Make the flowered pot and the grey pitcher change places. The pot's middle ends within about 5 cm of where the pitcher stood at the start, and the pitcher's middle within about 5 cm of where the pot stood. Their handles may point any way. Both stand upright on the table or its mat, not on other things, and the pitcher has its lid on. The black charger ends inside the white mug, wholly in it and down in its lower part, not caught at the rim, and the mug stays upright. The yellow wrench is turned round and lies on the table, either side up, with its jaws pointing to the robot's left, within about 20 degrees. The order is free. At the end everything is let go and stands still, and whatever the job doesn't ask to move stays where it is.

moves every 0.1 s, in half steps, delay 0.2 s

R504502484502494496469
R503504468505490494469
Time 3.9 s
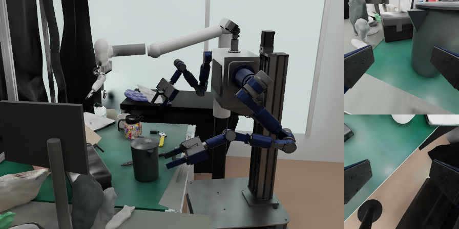C521 R474688791444583493444469577086e552673833 L492686593407535488488500599087e635673609

R509508433507478487488 L500496498
R513512405512470479500
R515512389514464477500
R515512385514462477500
R516514383515462475500
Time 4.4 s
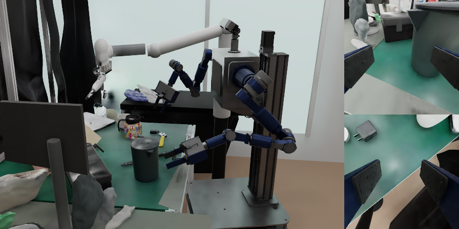C521 R477692775458590490428473563057e540671823 L492686593407535488488500599087e635673609

R516514381515462475500
R518514381515462475500
R518514383515462475500
R515512389514464477500
R515512393514466479500
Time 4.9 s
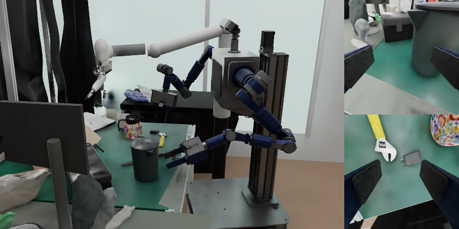C521 R482696747482598492407486534057e523666800 L492686593407535488488500599087e635673609

R510508425510476485500
R505504454505486490500
R500502480502494496500
R499498494
hold
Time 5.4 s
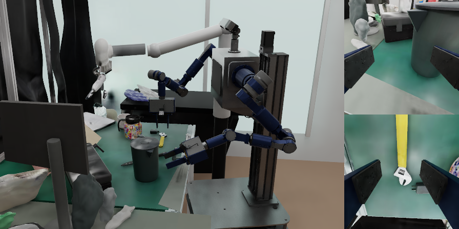C521 R486699724501600499400501508057e516657779 L492686593407535488488500599087e635673609

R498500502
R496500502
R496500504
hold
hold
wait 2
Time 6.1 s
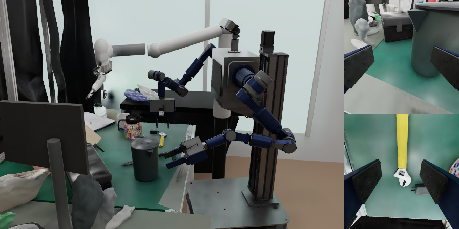C521 R486699724501600500400501508057e515656778 L492686593407535488488500599087e635673609

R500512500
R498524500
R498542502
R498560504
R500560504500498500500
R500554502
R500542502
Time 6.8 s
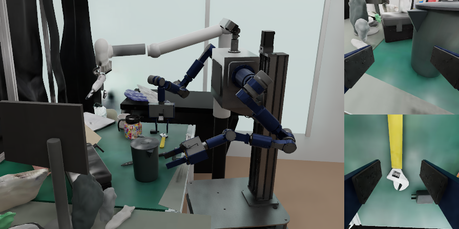C521 R485707724500600499400500507057e518659780 L492686593407535488488500599087e635673609

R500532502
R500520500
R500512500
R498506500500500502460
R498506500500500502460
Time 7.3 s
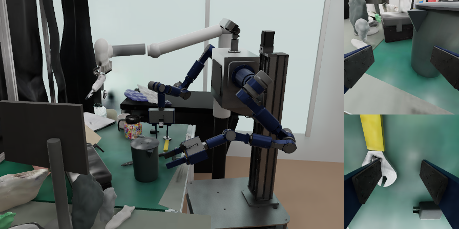C521 R485716724500600499400500506057e520662781 L492686593407535488488500599087e635673609

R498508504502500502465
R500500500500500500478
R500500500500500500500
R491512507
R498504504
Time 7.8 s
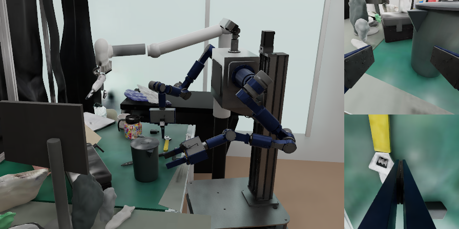C521 R486716724501600499400501506000e521662781 L492686593407535488488500599087e635673609

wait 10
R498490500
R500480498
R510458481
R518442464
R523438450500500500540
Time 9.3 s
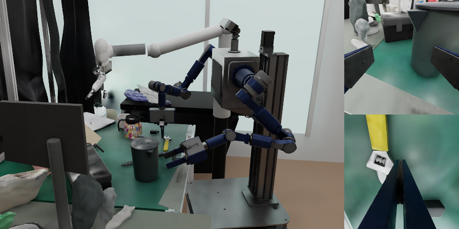C521 R486714724501600500400501506000e520662780 L492686593407535488488500599087e635673609

R528440444500500500540
R520458458500500500537
R513474475500500500515
R505488490
R502496496
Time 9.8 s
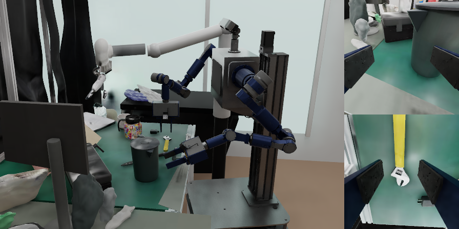C521 R492700712501600499400501506053e518656769 L492686593407535488488500599087e635673609

hold
hold
R500518500
R500536500
R500558502
R502574502
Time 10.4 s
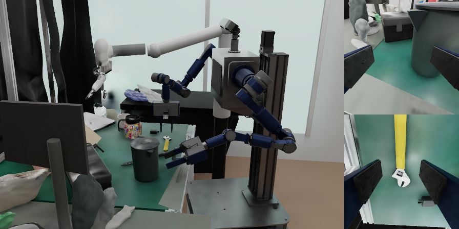C521 R492700711500600499400500506055e519656768 L492686593407535488488500599087e635673609

R502566502
R502550500
R500532500
R500520500
R500508500500498502460
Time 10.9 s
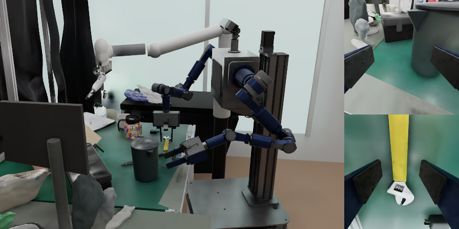C521 R492716711500600500400500507055e523661771 L492686593407535488488500599087e635673609

R500502500500498502460
R500500500500500500467
R500500500500500500478
R500500500500500500479
R500500500500500500479
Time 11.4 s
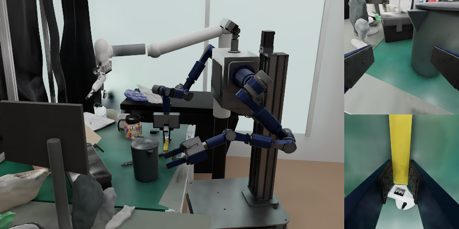C521 R492718712500600500400500506022e523662772 L492686593407535488488500599087e635673609

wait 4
R500488500
R500476500
R502462502500510500490
R500450500500520500490
R498464500500552500490
R498480500500580500490
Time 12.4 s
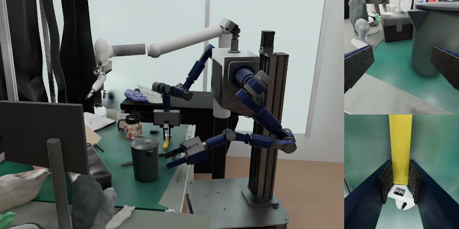C521 R493713712500600500401500511022e523661770 L492686593407535488488500599087e635673609

R500490500500594500490
R502494498500602500490
R502496498498604500490
R502496498498604500490
R502500498500604498490
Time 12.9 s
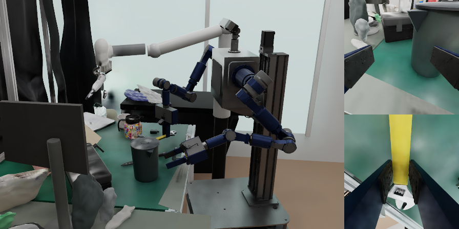C521 R491708712500600501441499580022e529662763 L492686593407535488488500599087e635673609

R504500498500602498490
R502502498498602500490
R502502498498604500490
R504504498500604500490
R502504496500602500490
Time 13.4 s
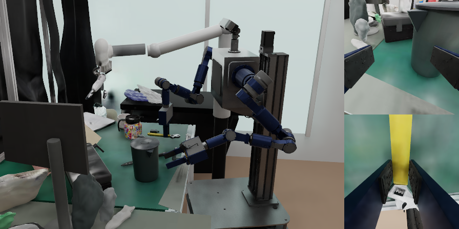C521 R492708713501600500536499593022e539663752 L492686593407535488488500599087e635673609

R503504494500600500490
R504506496500598500490
R502516496498570500490
R502528496498544500490
R502534498500522500490
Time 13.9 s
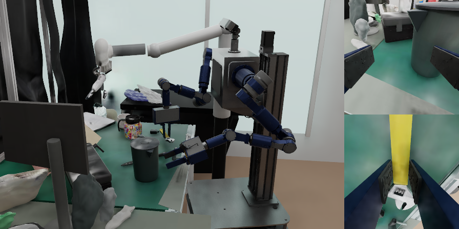C521 R492710712501600500596499528022e549661742 L492686593407535488488500599087e635673609

R502536498
R500526500
R500514500
R500506498500500500529
R500502498500500500529
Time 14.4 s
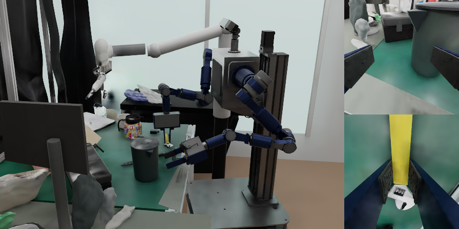C521 R493718713501600500599499513022e553661742 L492686593407535488488500599087e635673609

R500500500500500500517
hold
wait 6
R500484500
R500470502498498500500
R490462521495478506500
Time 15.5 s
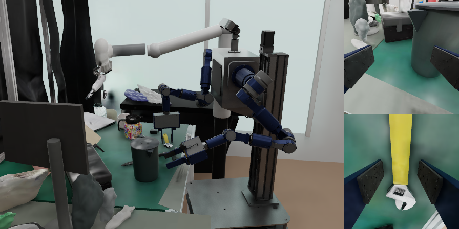C521 R493718712501600500599499513050e552662742 L492686593407535488488500599087e635673609

R480460540493462511500
R470472561495444512508
R463482573497428512508
R460484576501424506500
R461482570508424501500
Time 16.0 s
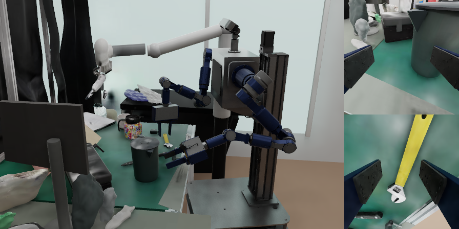C521 R488709721495600494588507547056e548666750 L492686593407535488488500599087e635673609

R461482570508422499500
R461482570508422499500
R461482568508426499500
R463482567508428497500
R473486550506448497500
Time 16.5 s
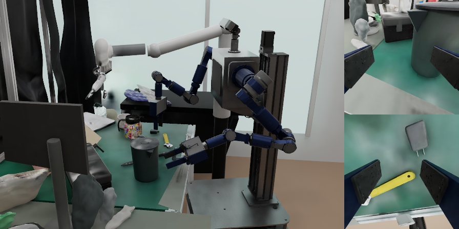C521 R479705738498600496540505592058e533668767 L492686593407535488488500599087e635673609

R481490530504468498500
R493496513502486498500
R498498504
hold
hold
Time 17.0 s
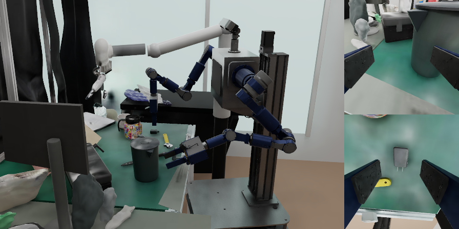C521 R473702749501600500499500600058e523664778 L492686593407535488488500599087e635673609

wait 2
R500514500
R500528500500502500500
R500548500498504502500
R500562500498506502500
R502554500
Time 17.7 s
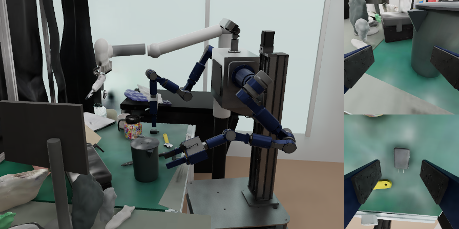C521 R472706748500600500500500600058e524666778 L492686593407535488488500599087e635673609

R500540500
R500526500
R500516502
R500506500500500500460
R500502500500500500460
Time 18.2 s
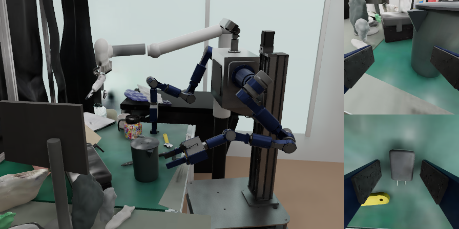C521 R472717748500600499502501600058e529669779 L492686593407535488488500599087e635673609

R500500500500500500464
R500500500500500500470
R500500500500500500470
R500500500500500500470
hold
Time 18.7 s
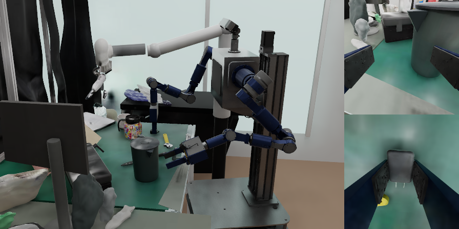C521 R472717748500600499502501600031e529670779 L492686593407535488488500599087e635673609

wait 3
R500486500
R500472500
R481454510504506500490
R462438518506514503490
R435434532507522507490
R417438542509526509490
R409438545509530511490
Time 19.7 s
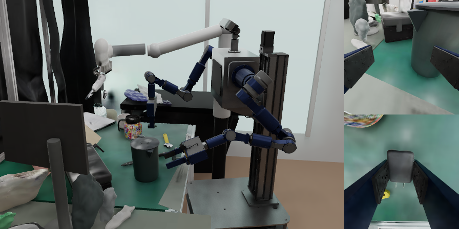C521 R467707751499600502510498600031e522664778 L492686593407535488488500599087e635673609

R407436545507532511490
R402442538505536511490
R398450532505540513490
R397464526503538514490
R397474522498536516490
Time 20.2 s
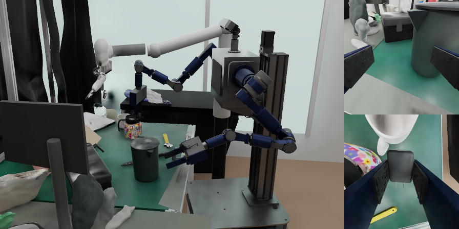C521 R443692763492599511540493591031e508648777 L492686593407535488488500599087e635673609

R426484515497524512490
R455490510497512508490
R480498504500506504490
R496498502
hold
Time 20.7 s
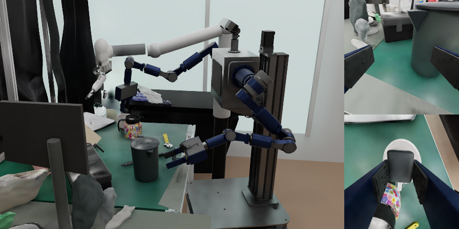C521 R424687766485598512560499580031e501633775 L492686593407535488488500599087e635673609

hold
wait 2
R498512502
R498522502
R498540504
R498558504500502502490
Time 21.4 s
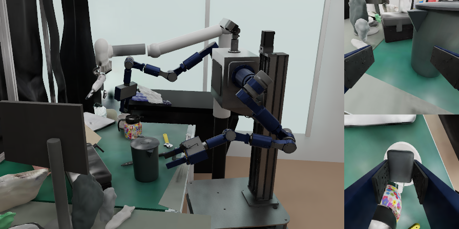C521 R423688767484598513561499580031e501634775 L492686593407535488488500599087e635673609

R500568502
R500570500
R500558500
R502548500
R500532500
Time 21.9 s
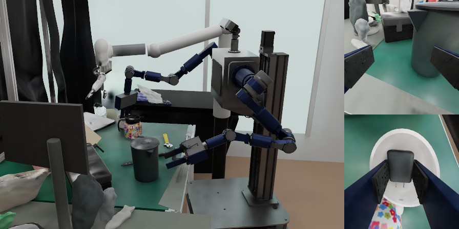C521 R423704767484598513561500579031e503639776 L492686593407535488488500599087e635673609

R500520502
R500508502500500500514
R500502500500500500508
hold
hold
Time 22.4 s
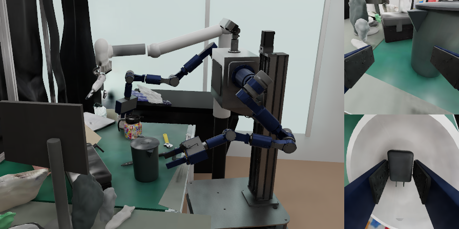C521 R423710767484598513561500579038e504641776 L492686593407535488488500599087e635673609

hold
hold
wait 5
R500486500
R500470500
R500444500
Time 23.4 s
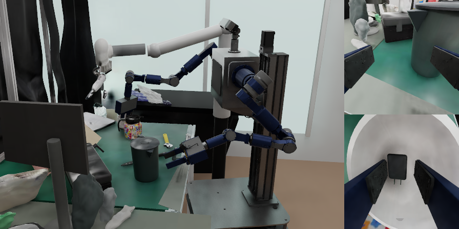C521 R423710767484598513561500579039e504640776 L492686593407535488488500599087e635673609

R500422500
R502418496502498502500
R507420491502496504500
R525434472509486515500
R542448458516476524500
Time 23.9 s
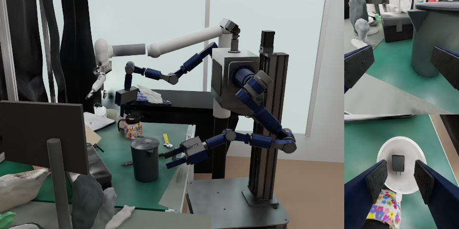C521 R424693767483598513561500579039e504639776 L492686593407535488488500599087e635673609

R562466440519470530500
R567468434520468538500
R571480433518466538500
R569484434516468538500
R551492455511478527500
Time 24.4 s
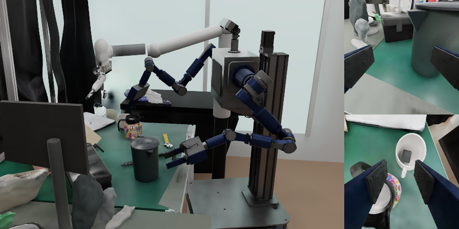C521 R436680754453586519540502591039e515655774 L492686593407535488488500599087e635673609

R531498473506486517500
R513500491503494506500
R504500498
hold
hold
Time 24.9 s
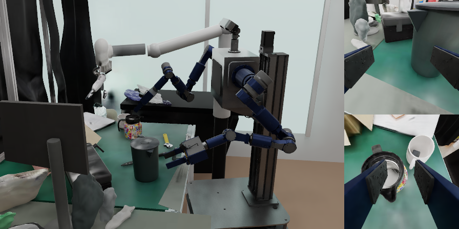C521 R445678745436575517526500597039e526666777 L492686593407535488488500599087e635673609

hold
R496512502
R491526505500502500500
R485542509500504500500
R481552510
R483548508
R485540507
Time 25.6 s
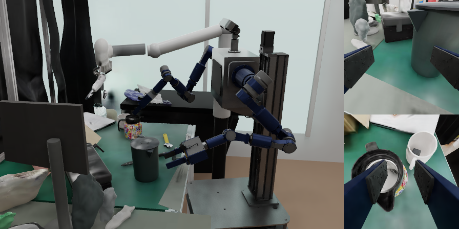C521 R443683746436575518527500596039e527667778 L492686593407535488488500599087e635673609

R490526503
R494516501
R498506500500502500461
R500502500500502500461
R500500502500500500483
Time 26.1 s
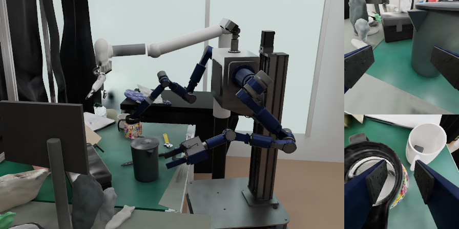C521 R440692747436575518528500596028e529669780 L492686593407535488488500599087e635673609

R500500500500500500483
R500500500500500502483
hold
hold
hold
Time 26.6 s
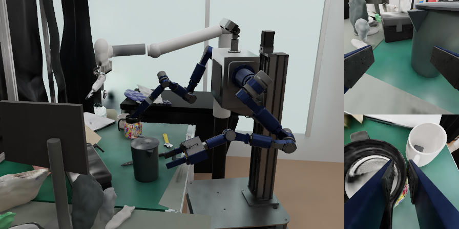C521 R440692747436574519528500596018e529669780 L492686593407535488488500599087e635673609

hold
R500488500
R500476500
R497464492
R492450481500496500490
R481458450500488500490
R472472421500484500490
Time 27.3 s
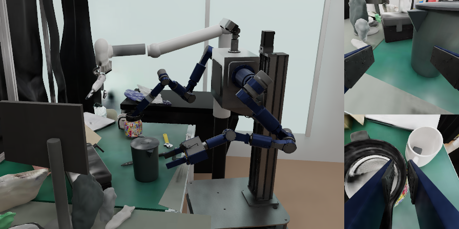C521 R440687747437575519528499596018e527667778 L492686593407535488488500599087e635673609

R466482400500480500490
R463488390500478500490
R461494388500478502490
R461498388500478502490
R463504392500478500490
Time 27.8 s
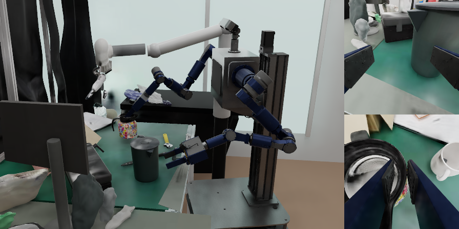C521 R432683724435575508512500599018e521658767 L492686593407535488488500599087e635673609

R465504392500478500490
R472520419500484500490
R480528442500490502490
R491534471
R497532490
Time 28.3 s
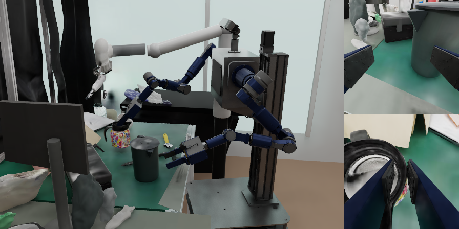C521 R423686699434575497495500600018e518647755 L492686593407535488488500599087e635673609

R500524498
R500514500
R498504500500498500519
R498500500500498500519
R500500500500500500510
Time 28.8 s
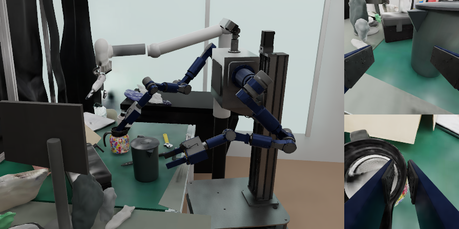C521 R423692696434575496494500600022e519646754 L492686593407535488488500599087e635673609

hold
hold
hold
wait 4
R506486501 L500496500506504499470
R512472501 L502490500513508495470
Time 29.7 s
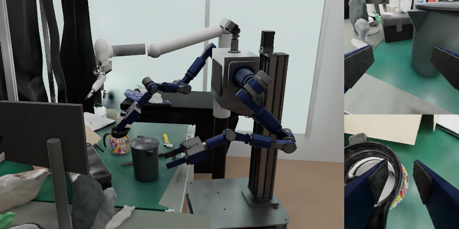C521 R422692696433575496494501600036e519647754 L492686593407535488488500599087e635673607

R526450503 L504480502523516490488
R535432508502502500500 L504474504532522485500
R549440531514510501500 L503470508534520481500
R561452552526518503500 L503472510532516479500
R569460573527516495514 L498470516531506475500
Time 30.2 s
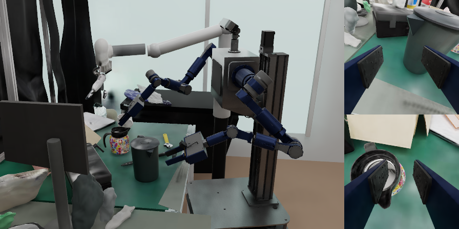C521 R428680699433575499496498600036e519647754 L493682593410544507498480598058e631665580

R574464588524512482514 L496468520531498469500
R569468595511500469505 L493468533528490463500e351268316
R563468597500488458500 L488470541526480460500e329300382
R552480600484480460500 L485474549522470458500e307346439
R549488597471474465500 L483478547518468460500
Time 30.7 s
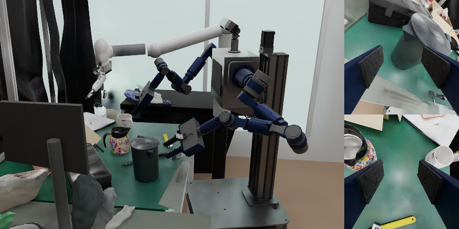C521 R447670720447583517499480598050e519648757 L491673595422560518484454587058e609629540

R544510603465472484500 L480480540514462463500
R536524604459472504500 L474474536509458467500
R529534611470478521500 L472476535507458467500
R521532615479484534500 L470476535507458467500e386336599
R513520614495490532500 L468478537505456468500e408356617
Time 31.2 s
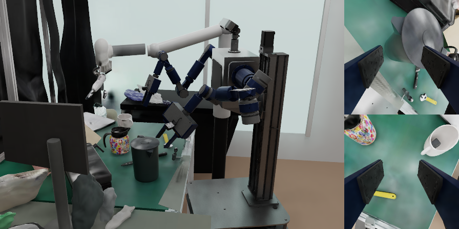C521 R458670746459589480472509596050e520661779 L486668606444583506438454564058e564592540

R507508615507498527500 L464480537505454468500
R502500583510500519500 L464488543505452468500
R503500553509500509500 L463492545505450470500
R502498524 L459496548503450472500
R501500506 L457500550503448474500
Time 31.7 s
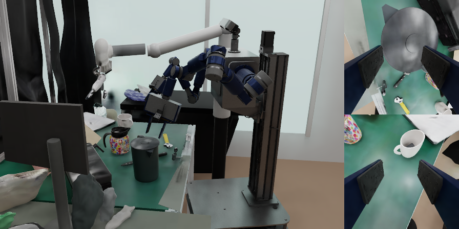C521 R460674771442578476465503594050e537676800 L478663614468595493409472531058e542563566

L458506554504448478500
L456510554504446480500
L456512554504446484500
L458514554503448486500
Re497496512 L470512539503464490500
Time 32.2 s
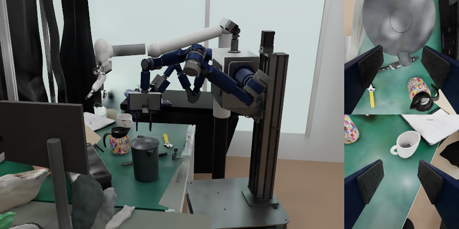C521 R460673774440577477465501594050e537677803 L465663627494599488402492482057e524566595

Re497496514 L483510526503478494500
L493504511500490498500
L500502504
hold
hold
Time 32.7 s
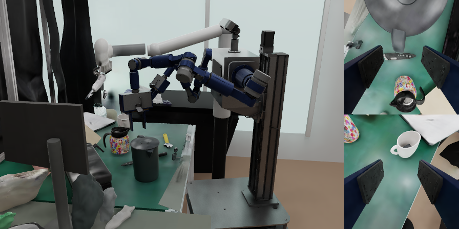C521 R460673774440577477465500594050e537676804 L458665635504599490411499454057e517577611

hold
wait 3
L504516500
L506530503
L508550505
L508564505502502500500
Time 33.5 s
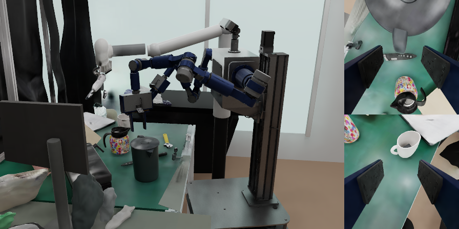C521 R460673774440577477465500594050e537676804 L459667636504599490411499454057e517578611

L506556501
L502544498e497508508
L500528500e499500514
L500514502
L500506500500500500460
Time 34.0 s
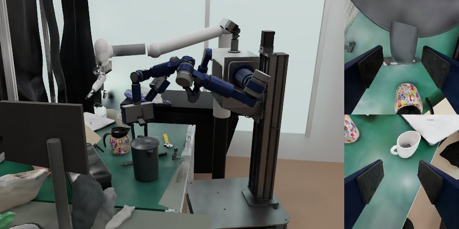C521 R460673774440577477465500594050e537676804 L460680636505599491411500454057e516582610

L500502500500500500460
L498500500500500500465
L498500500500500500475
L500500500500500500475
L500500500500500500475
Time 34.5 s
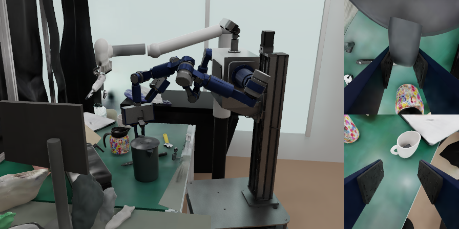C521 R460673774440577477465500594050e537676804 L460681636505599491411500455026e516581611

L506500503500508500490
L514500503500516500490
L524500504500528500490
L531500507500540500490
L536498504500544500490
L534498499500544500490
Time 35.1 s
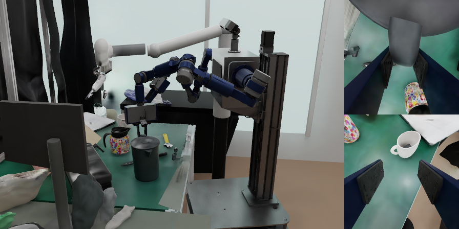C521 R460673774440577477465500594050e537676804 L464681638503600491405500468026e517578609

L524498496500534502490
L516500498500522502490
L506500499500512500519
L500498496498506500519
L500500496498500500511
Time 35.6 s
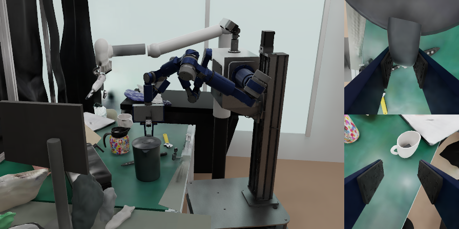C521 R460673774440577477465500594050e537676804 L471681638500600491400500497030e519573604

hold
hold
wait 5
L500500500492502501500
L498498498482502500500
L499496494464500498500
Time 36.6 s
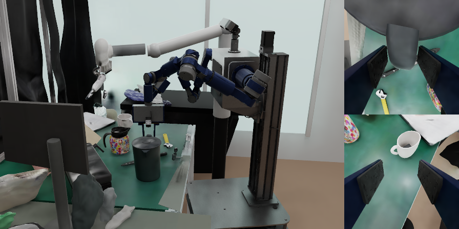C521 R460673774440577477465500594050e537676804 L471682637500599488400500498045e519574606

L499494492448500499500
L503498494452502499500
L502500496460502500500
L501508492476500500500
L503516492490502499500
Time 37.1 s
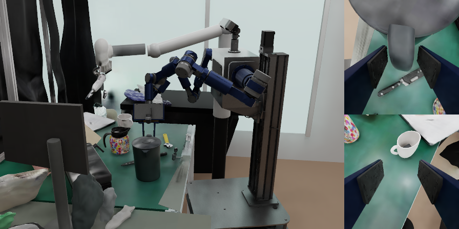C521 R460673774440577477465500594050e537676804 L471680635500589454400499499045e518579628

L501514490
L499510492
L500506496500498500460
L500502500500498500460
L500500498498500500476
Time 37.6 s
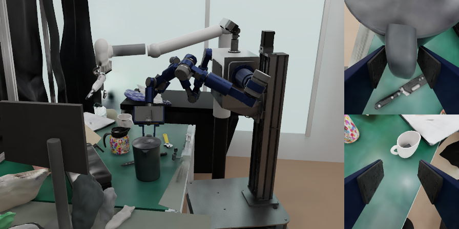C521 R460673774440577477465500594050e537676804 L471683634500585448400499500035e518583634

L500500498498500500475
L502500498500500500475
L502494498
L500490500
L500478500
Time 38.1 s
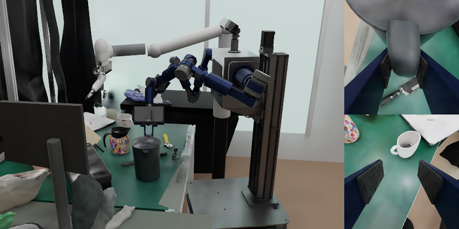C521 R460673774440577477465500594050e537676804 L471683634500585448400499499027e518583634

L500466500
L498452498
L498444498
L498454498
L498468498
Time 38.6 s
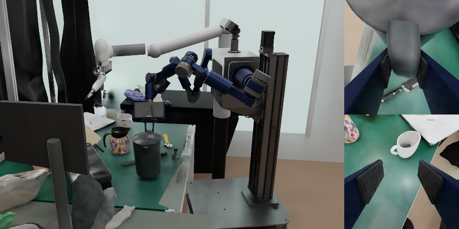C521 R460673774440577477465500594050e537676804 L472676634501585448400500499027e519580633

L498484498
L498494500
hold
hold
hold
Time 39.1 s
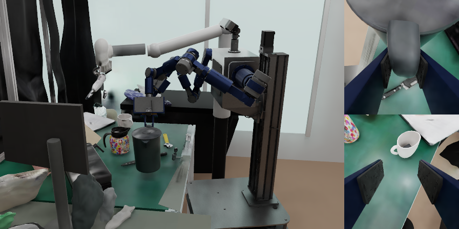C521 R460673774440577477465500594050e537676804 L472671634501585448400500499027e520576633

L501496510500508500490
L502494522500516500490
L507494549500534502490
L511492569498548502490
L514490580500552502490
L518492582500554502490
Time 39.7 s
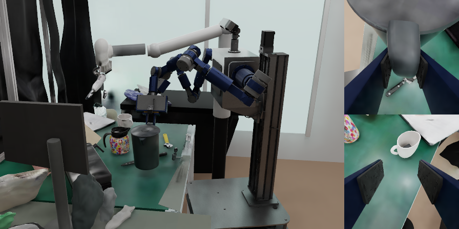C521 R460673774440577477465500594050e537676804 L473670641491585449401500517027e523572635

L524492583500554502490
L526492585500554502490
L530494583500554502490
L530496583500554502490e515486510
L530498581498554502490e510490505
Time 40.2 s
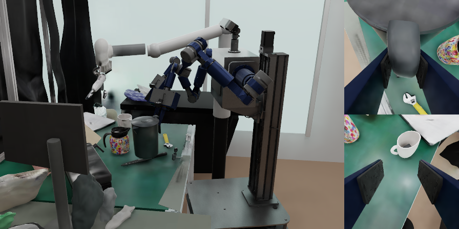C521 R460673774440577477465500594050e537676804 L479668661469585458419499558027e529565640

L530498581500556502490
L525498577500556502490
L519498574500554502490
L509498569500554502490
L500500564500554500490
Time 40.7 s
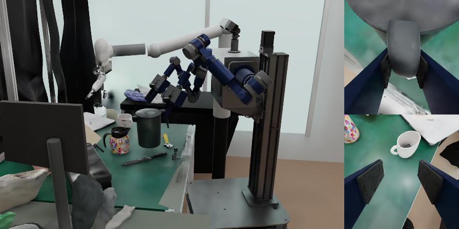C521 R460673774440577477465500594050e537676804 L487668683451585478458499591027e532561642

L480500562500554500490
L468502561502554502490
L446504561502552502490
L426506559500550502490e459544466
L414506558502542500490e459558472
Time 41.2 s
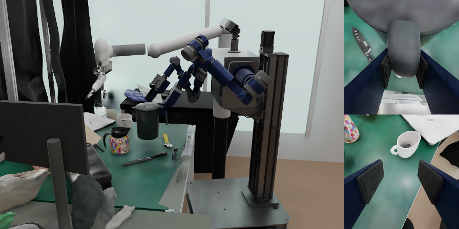C521 R460673774440577477465500594050e537676804 L483669701446584507513500599027e529563637

L408508555502536498490
L406508553502530500490
L406510551502526500490
L427522543502520498490
L448532535502514498490
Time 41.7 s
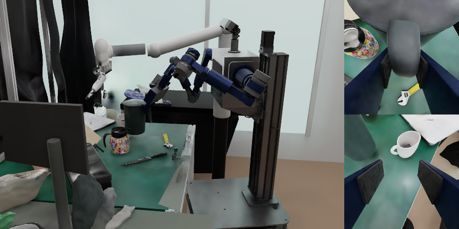C521 R460673774440577477465500594050e537676804 L459670715452584526549501587027e520578633

L474540520502506498490
L493546507
L502538502
L502526502
L502516504
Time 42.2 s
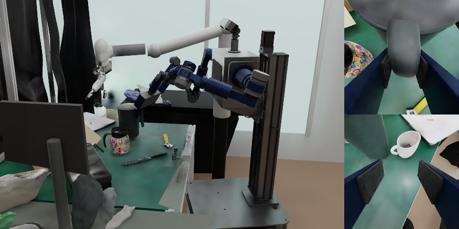C521 R460673774440577477465500594050e537676804 L450680720455584530556500583026e518592637

L502510504
L500502504502502500514
L500498504502502500512
L500498504502500500506
hold
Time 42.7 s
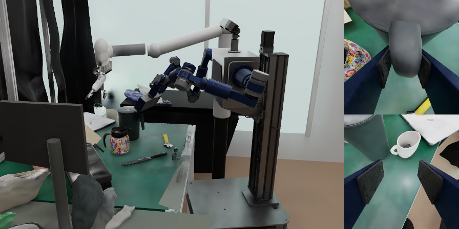C521 R460673774440577477465500594050e537676804 L450683720455584531556500583035e517594637

hold
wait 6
L504498496
L509496495
L515480487
L522468482
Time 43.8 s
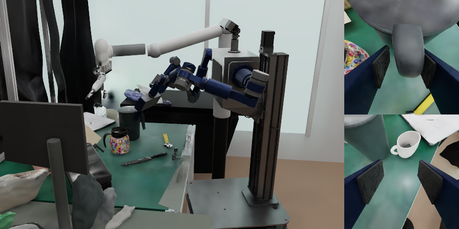C521 R460673774440577477465500594050e537676804 L450682721455583532556499583038e517592636

L528446477
L535430471
L518440460500492504500
L497458447499484506500
L461492428499472508500
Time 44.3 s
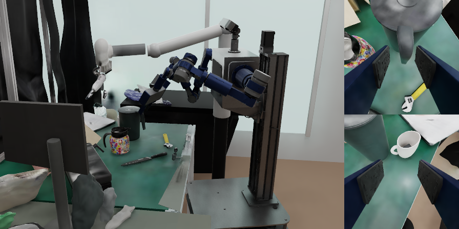C521 R460673774440577477465500594050e537676804 L457670715454583531555499584038e518581629

L432518411501460510500
L423530404501456510500
L423532406501456510500e486530497
L425532408501456510500e486540499
L429534410501456510500
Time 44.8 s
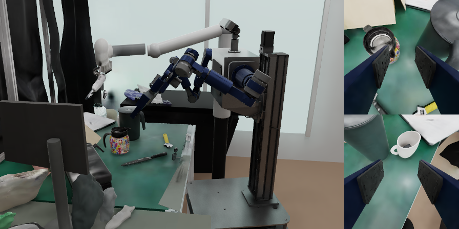C521 R460673774440577477465500594050e537676804 L443671694440578515525501597038e519577626

L448524435501468506500
L470518461500482504500
L486508482500492502500
L499504494
hold
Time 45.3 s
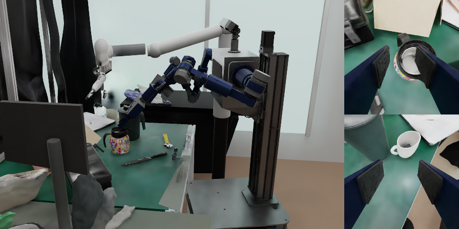C521 R460673774440577477465500594050e537676804 L429676677433574497496500600038e516584627

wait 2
L496514498
L494528495500498500500
L488546495
L482556494500498500500
L484550496
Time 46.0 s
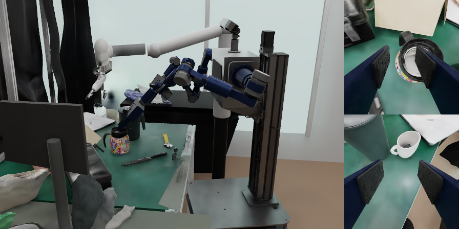C521 R460673774440577477465500594050e537676804 L428680676433574496495500600038e516587628

L486540501
L490526499
L496518500
L498508500500500498463
L500502500500500498463
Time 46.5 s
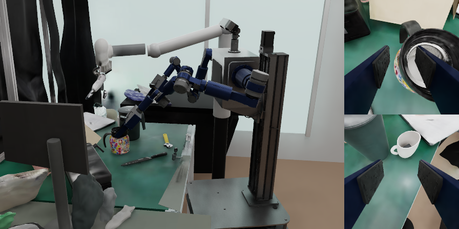C521 R460673774440577477465500594050e537676804 L424690675433574496494500600038e515596630

L500500500500498500484
L500500500500500500484
L500500500500500500484
hold
hold
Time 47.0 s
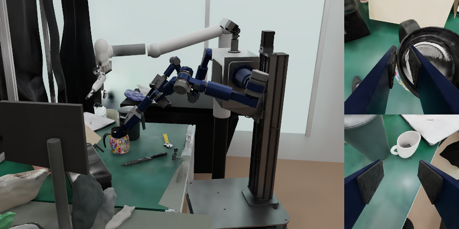C521 R460673774440577477465500594050e537676804 L424691675433574496494501600018e515597631

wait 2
L500488500
L500476500
L500458498
L498442498
L513448475
L527460454
L540470426
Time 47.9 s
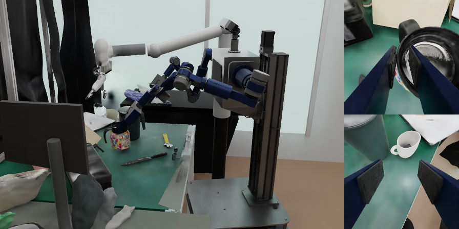C521 R460673774440577477465500594050e537676804 L426683675434575496494500600017e515590627

L551478409
L556484401
L558490401e515478387
L556492401e520492383
L556494399
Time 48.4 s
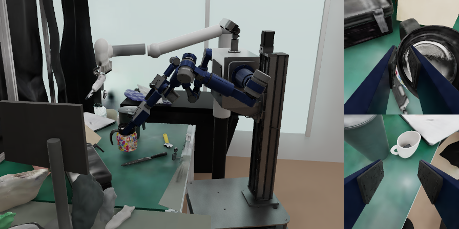C521 R460673774440577477465500594050e537676804 L439678654434575496494501600017e518578606

L558496401
L558498399
L560504399
L558506401
L553510411
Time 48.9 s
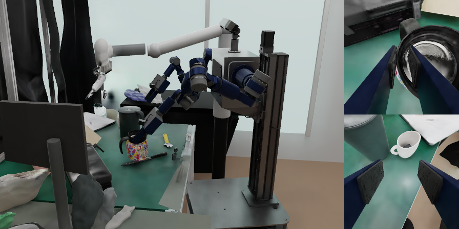C521 R460673774440577477465500594050e537676804 L455678627434575496494501600016e526578576

L548514418
L529530447
L515544471e517556468
L507544491e501548486
L502542496
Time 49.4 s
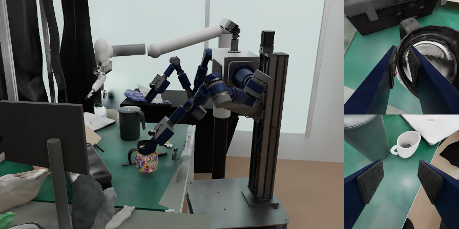C521 R460673774440577477465500594050e537676804 L467682609434575495494501600016e539586555

L500528500
L500516500
L498506500500500500521
L500502500500500500521
L500500500500500500510
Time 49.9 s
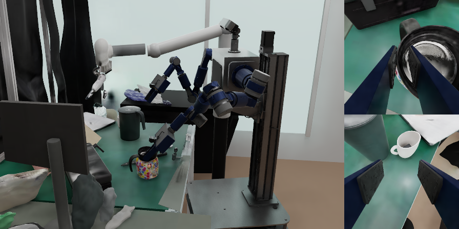C521 R460673774440577477465500594050e537676804 L467691608434575496494500600021e539594553

hold
hold
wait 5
L508484501
L514468501
L522442496
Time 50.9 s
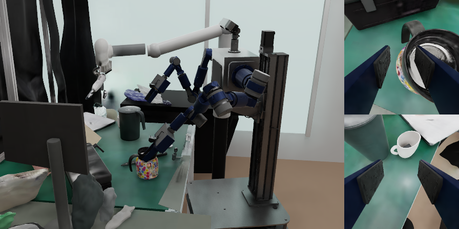C521 R460673774440577477465500594050e537676804 L467690608434575496494500600036e540594553

L531424489
L524424456
L515434425
L509454433502498502540
L505470454502498502540e566526462
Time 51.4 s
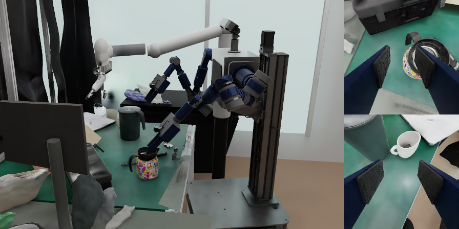C521 R460673774440577477465500594050e537676804 L474675601434575496495501600036e550587546

L502486476500500500527
L499496492500500500510
hold
hold
hold
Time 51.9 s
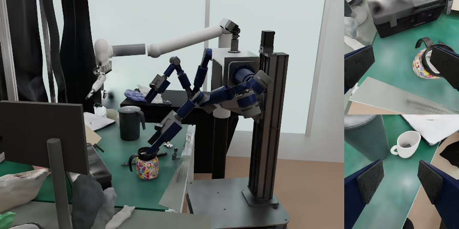C521 R460673774440577477465500594050e537676804 L474669593433574496494501600086e563590539

hold
hold
hold
hold
hold
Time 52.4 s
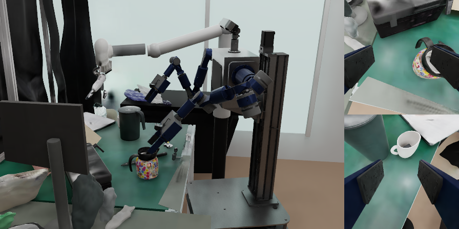C521 R460673774440577477465500594050e537676804 L474669593433574496494501600086e563590539

hold
hold
hold
hold
hold
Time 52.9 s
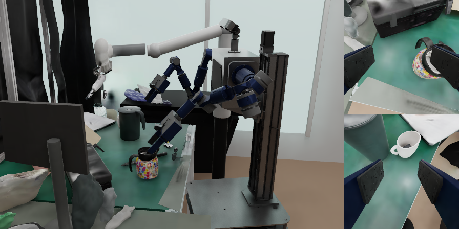C521 R460673774440577477465500594050e537676804 L474669593433574496494501600086e563590539

done
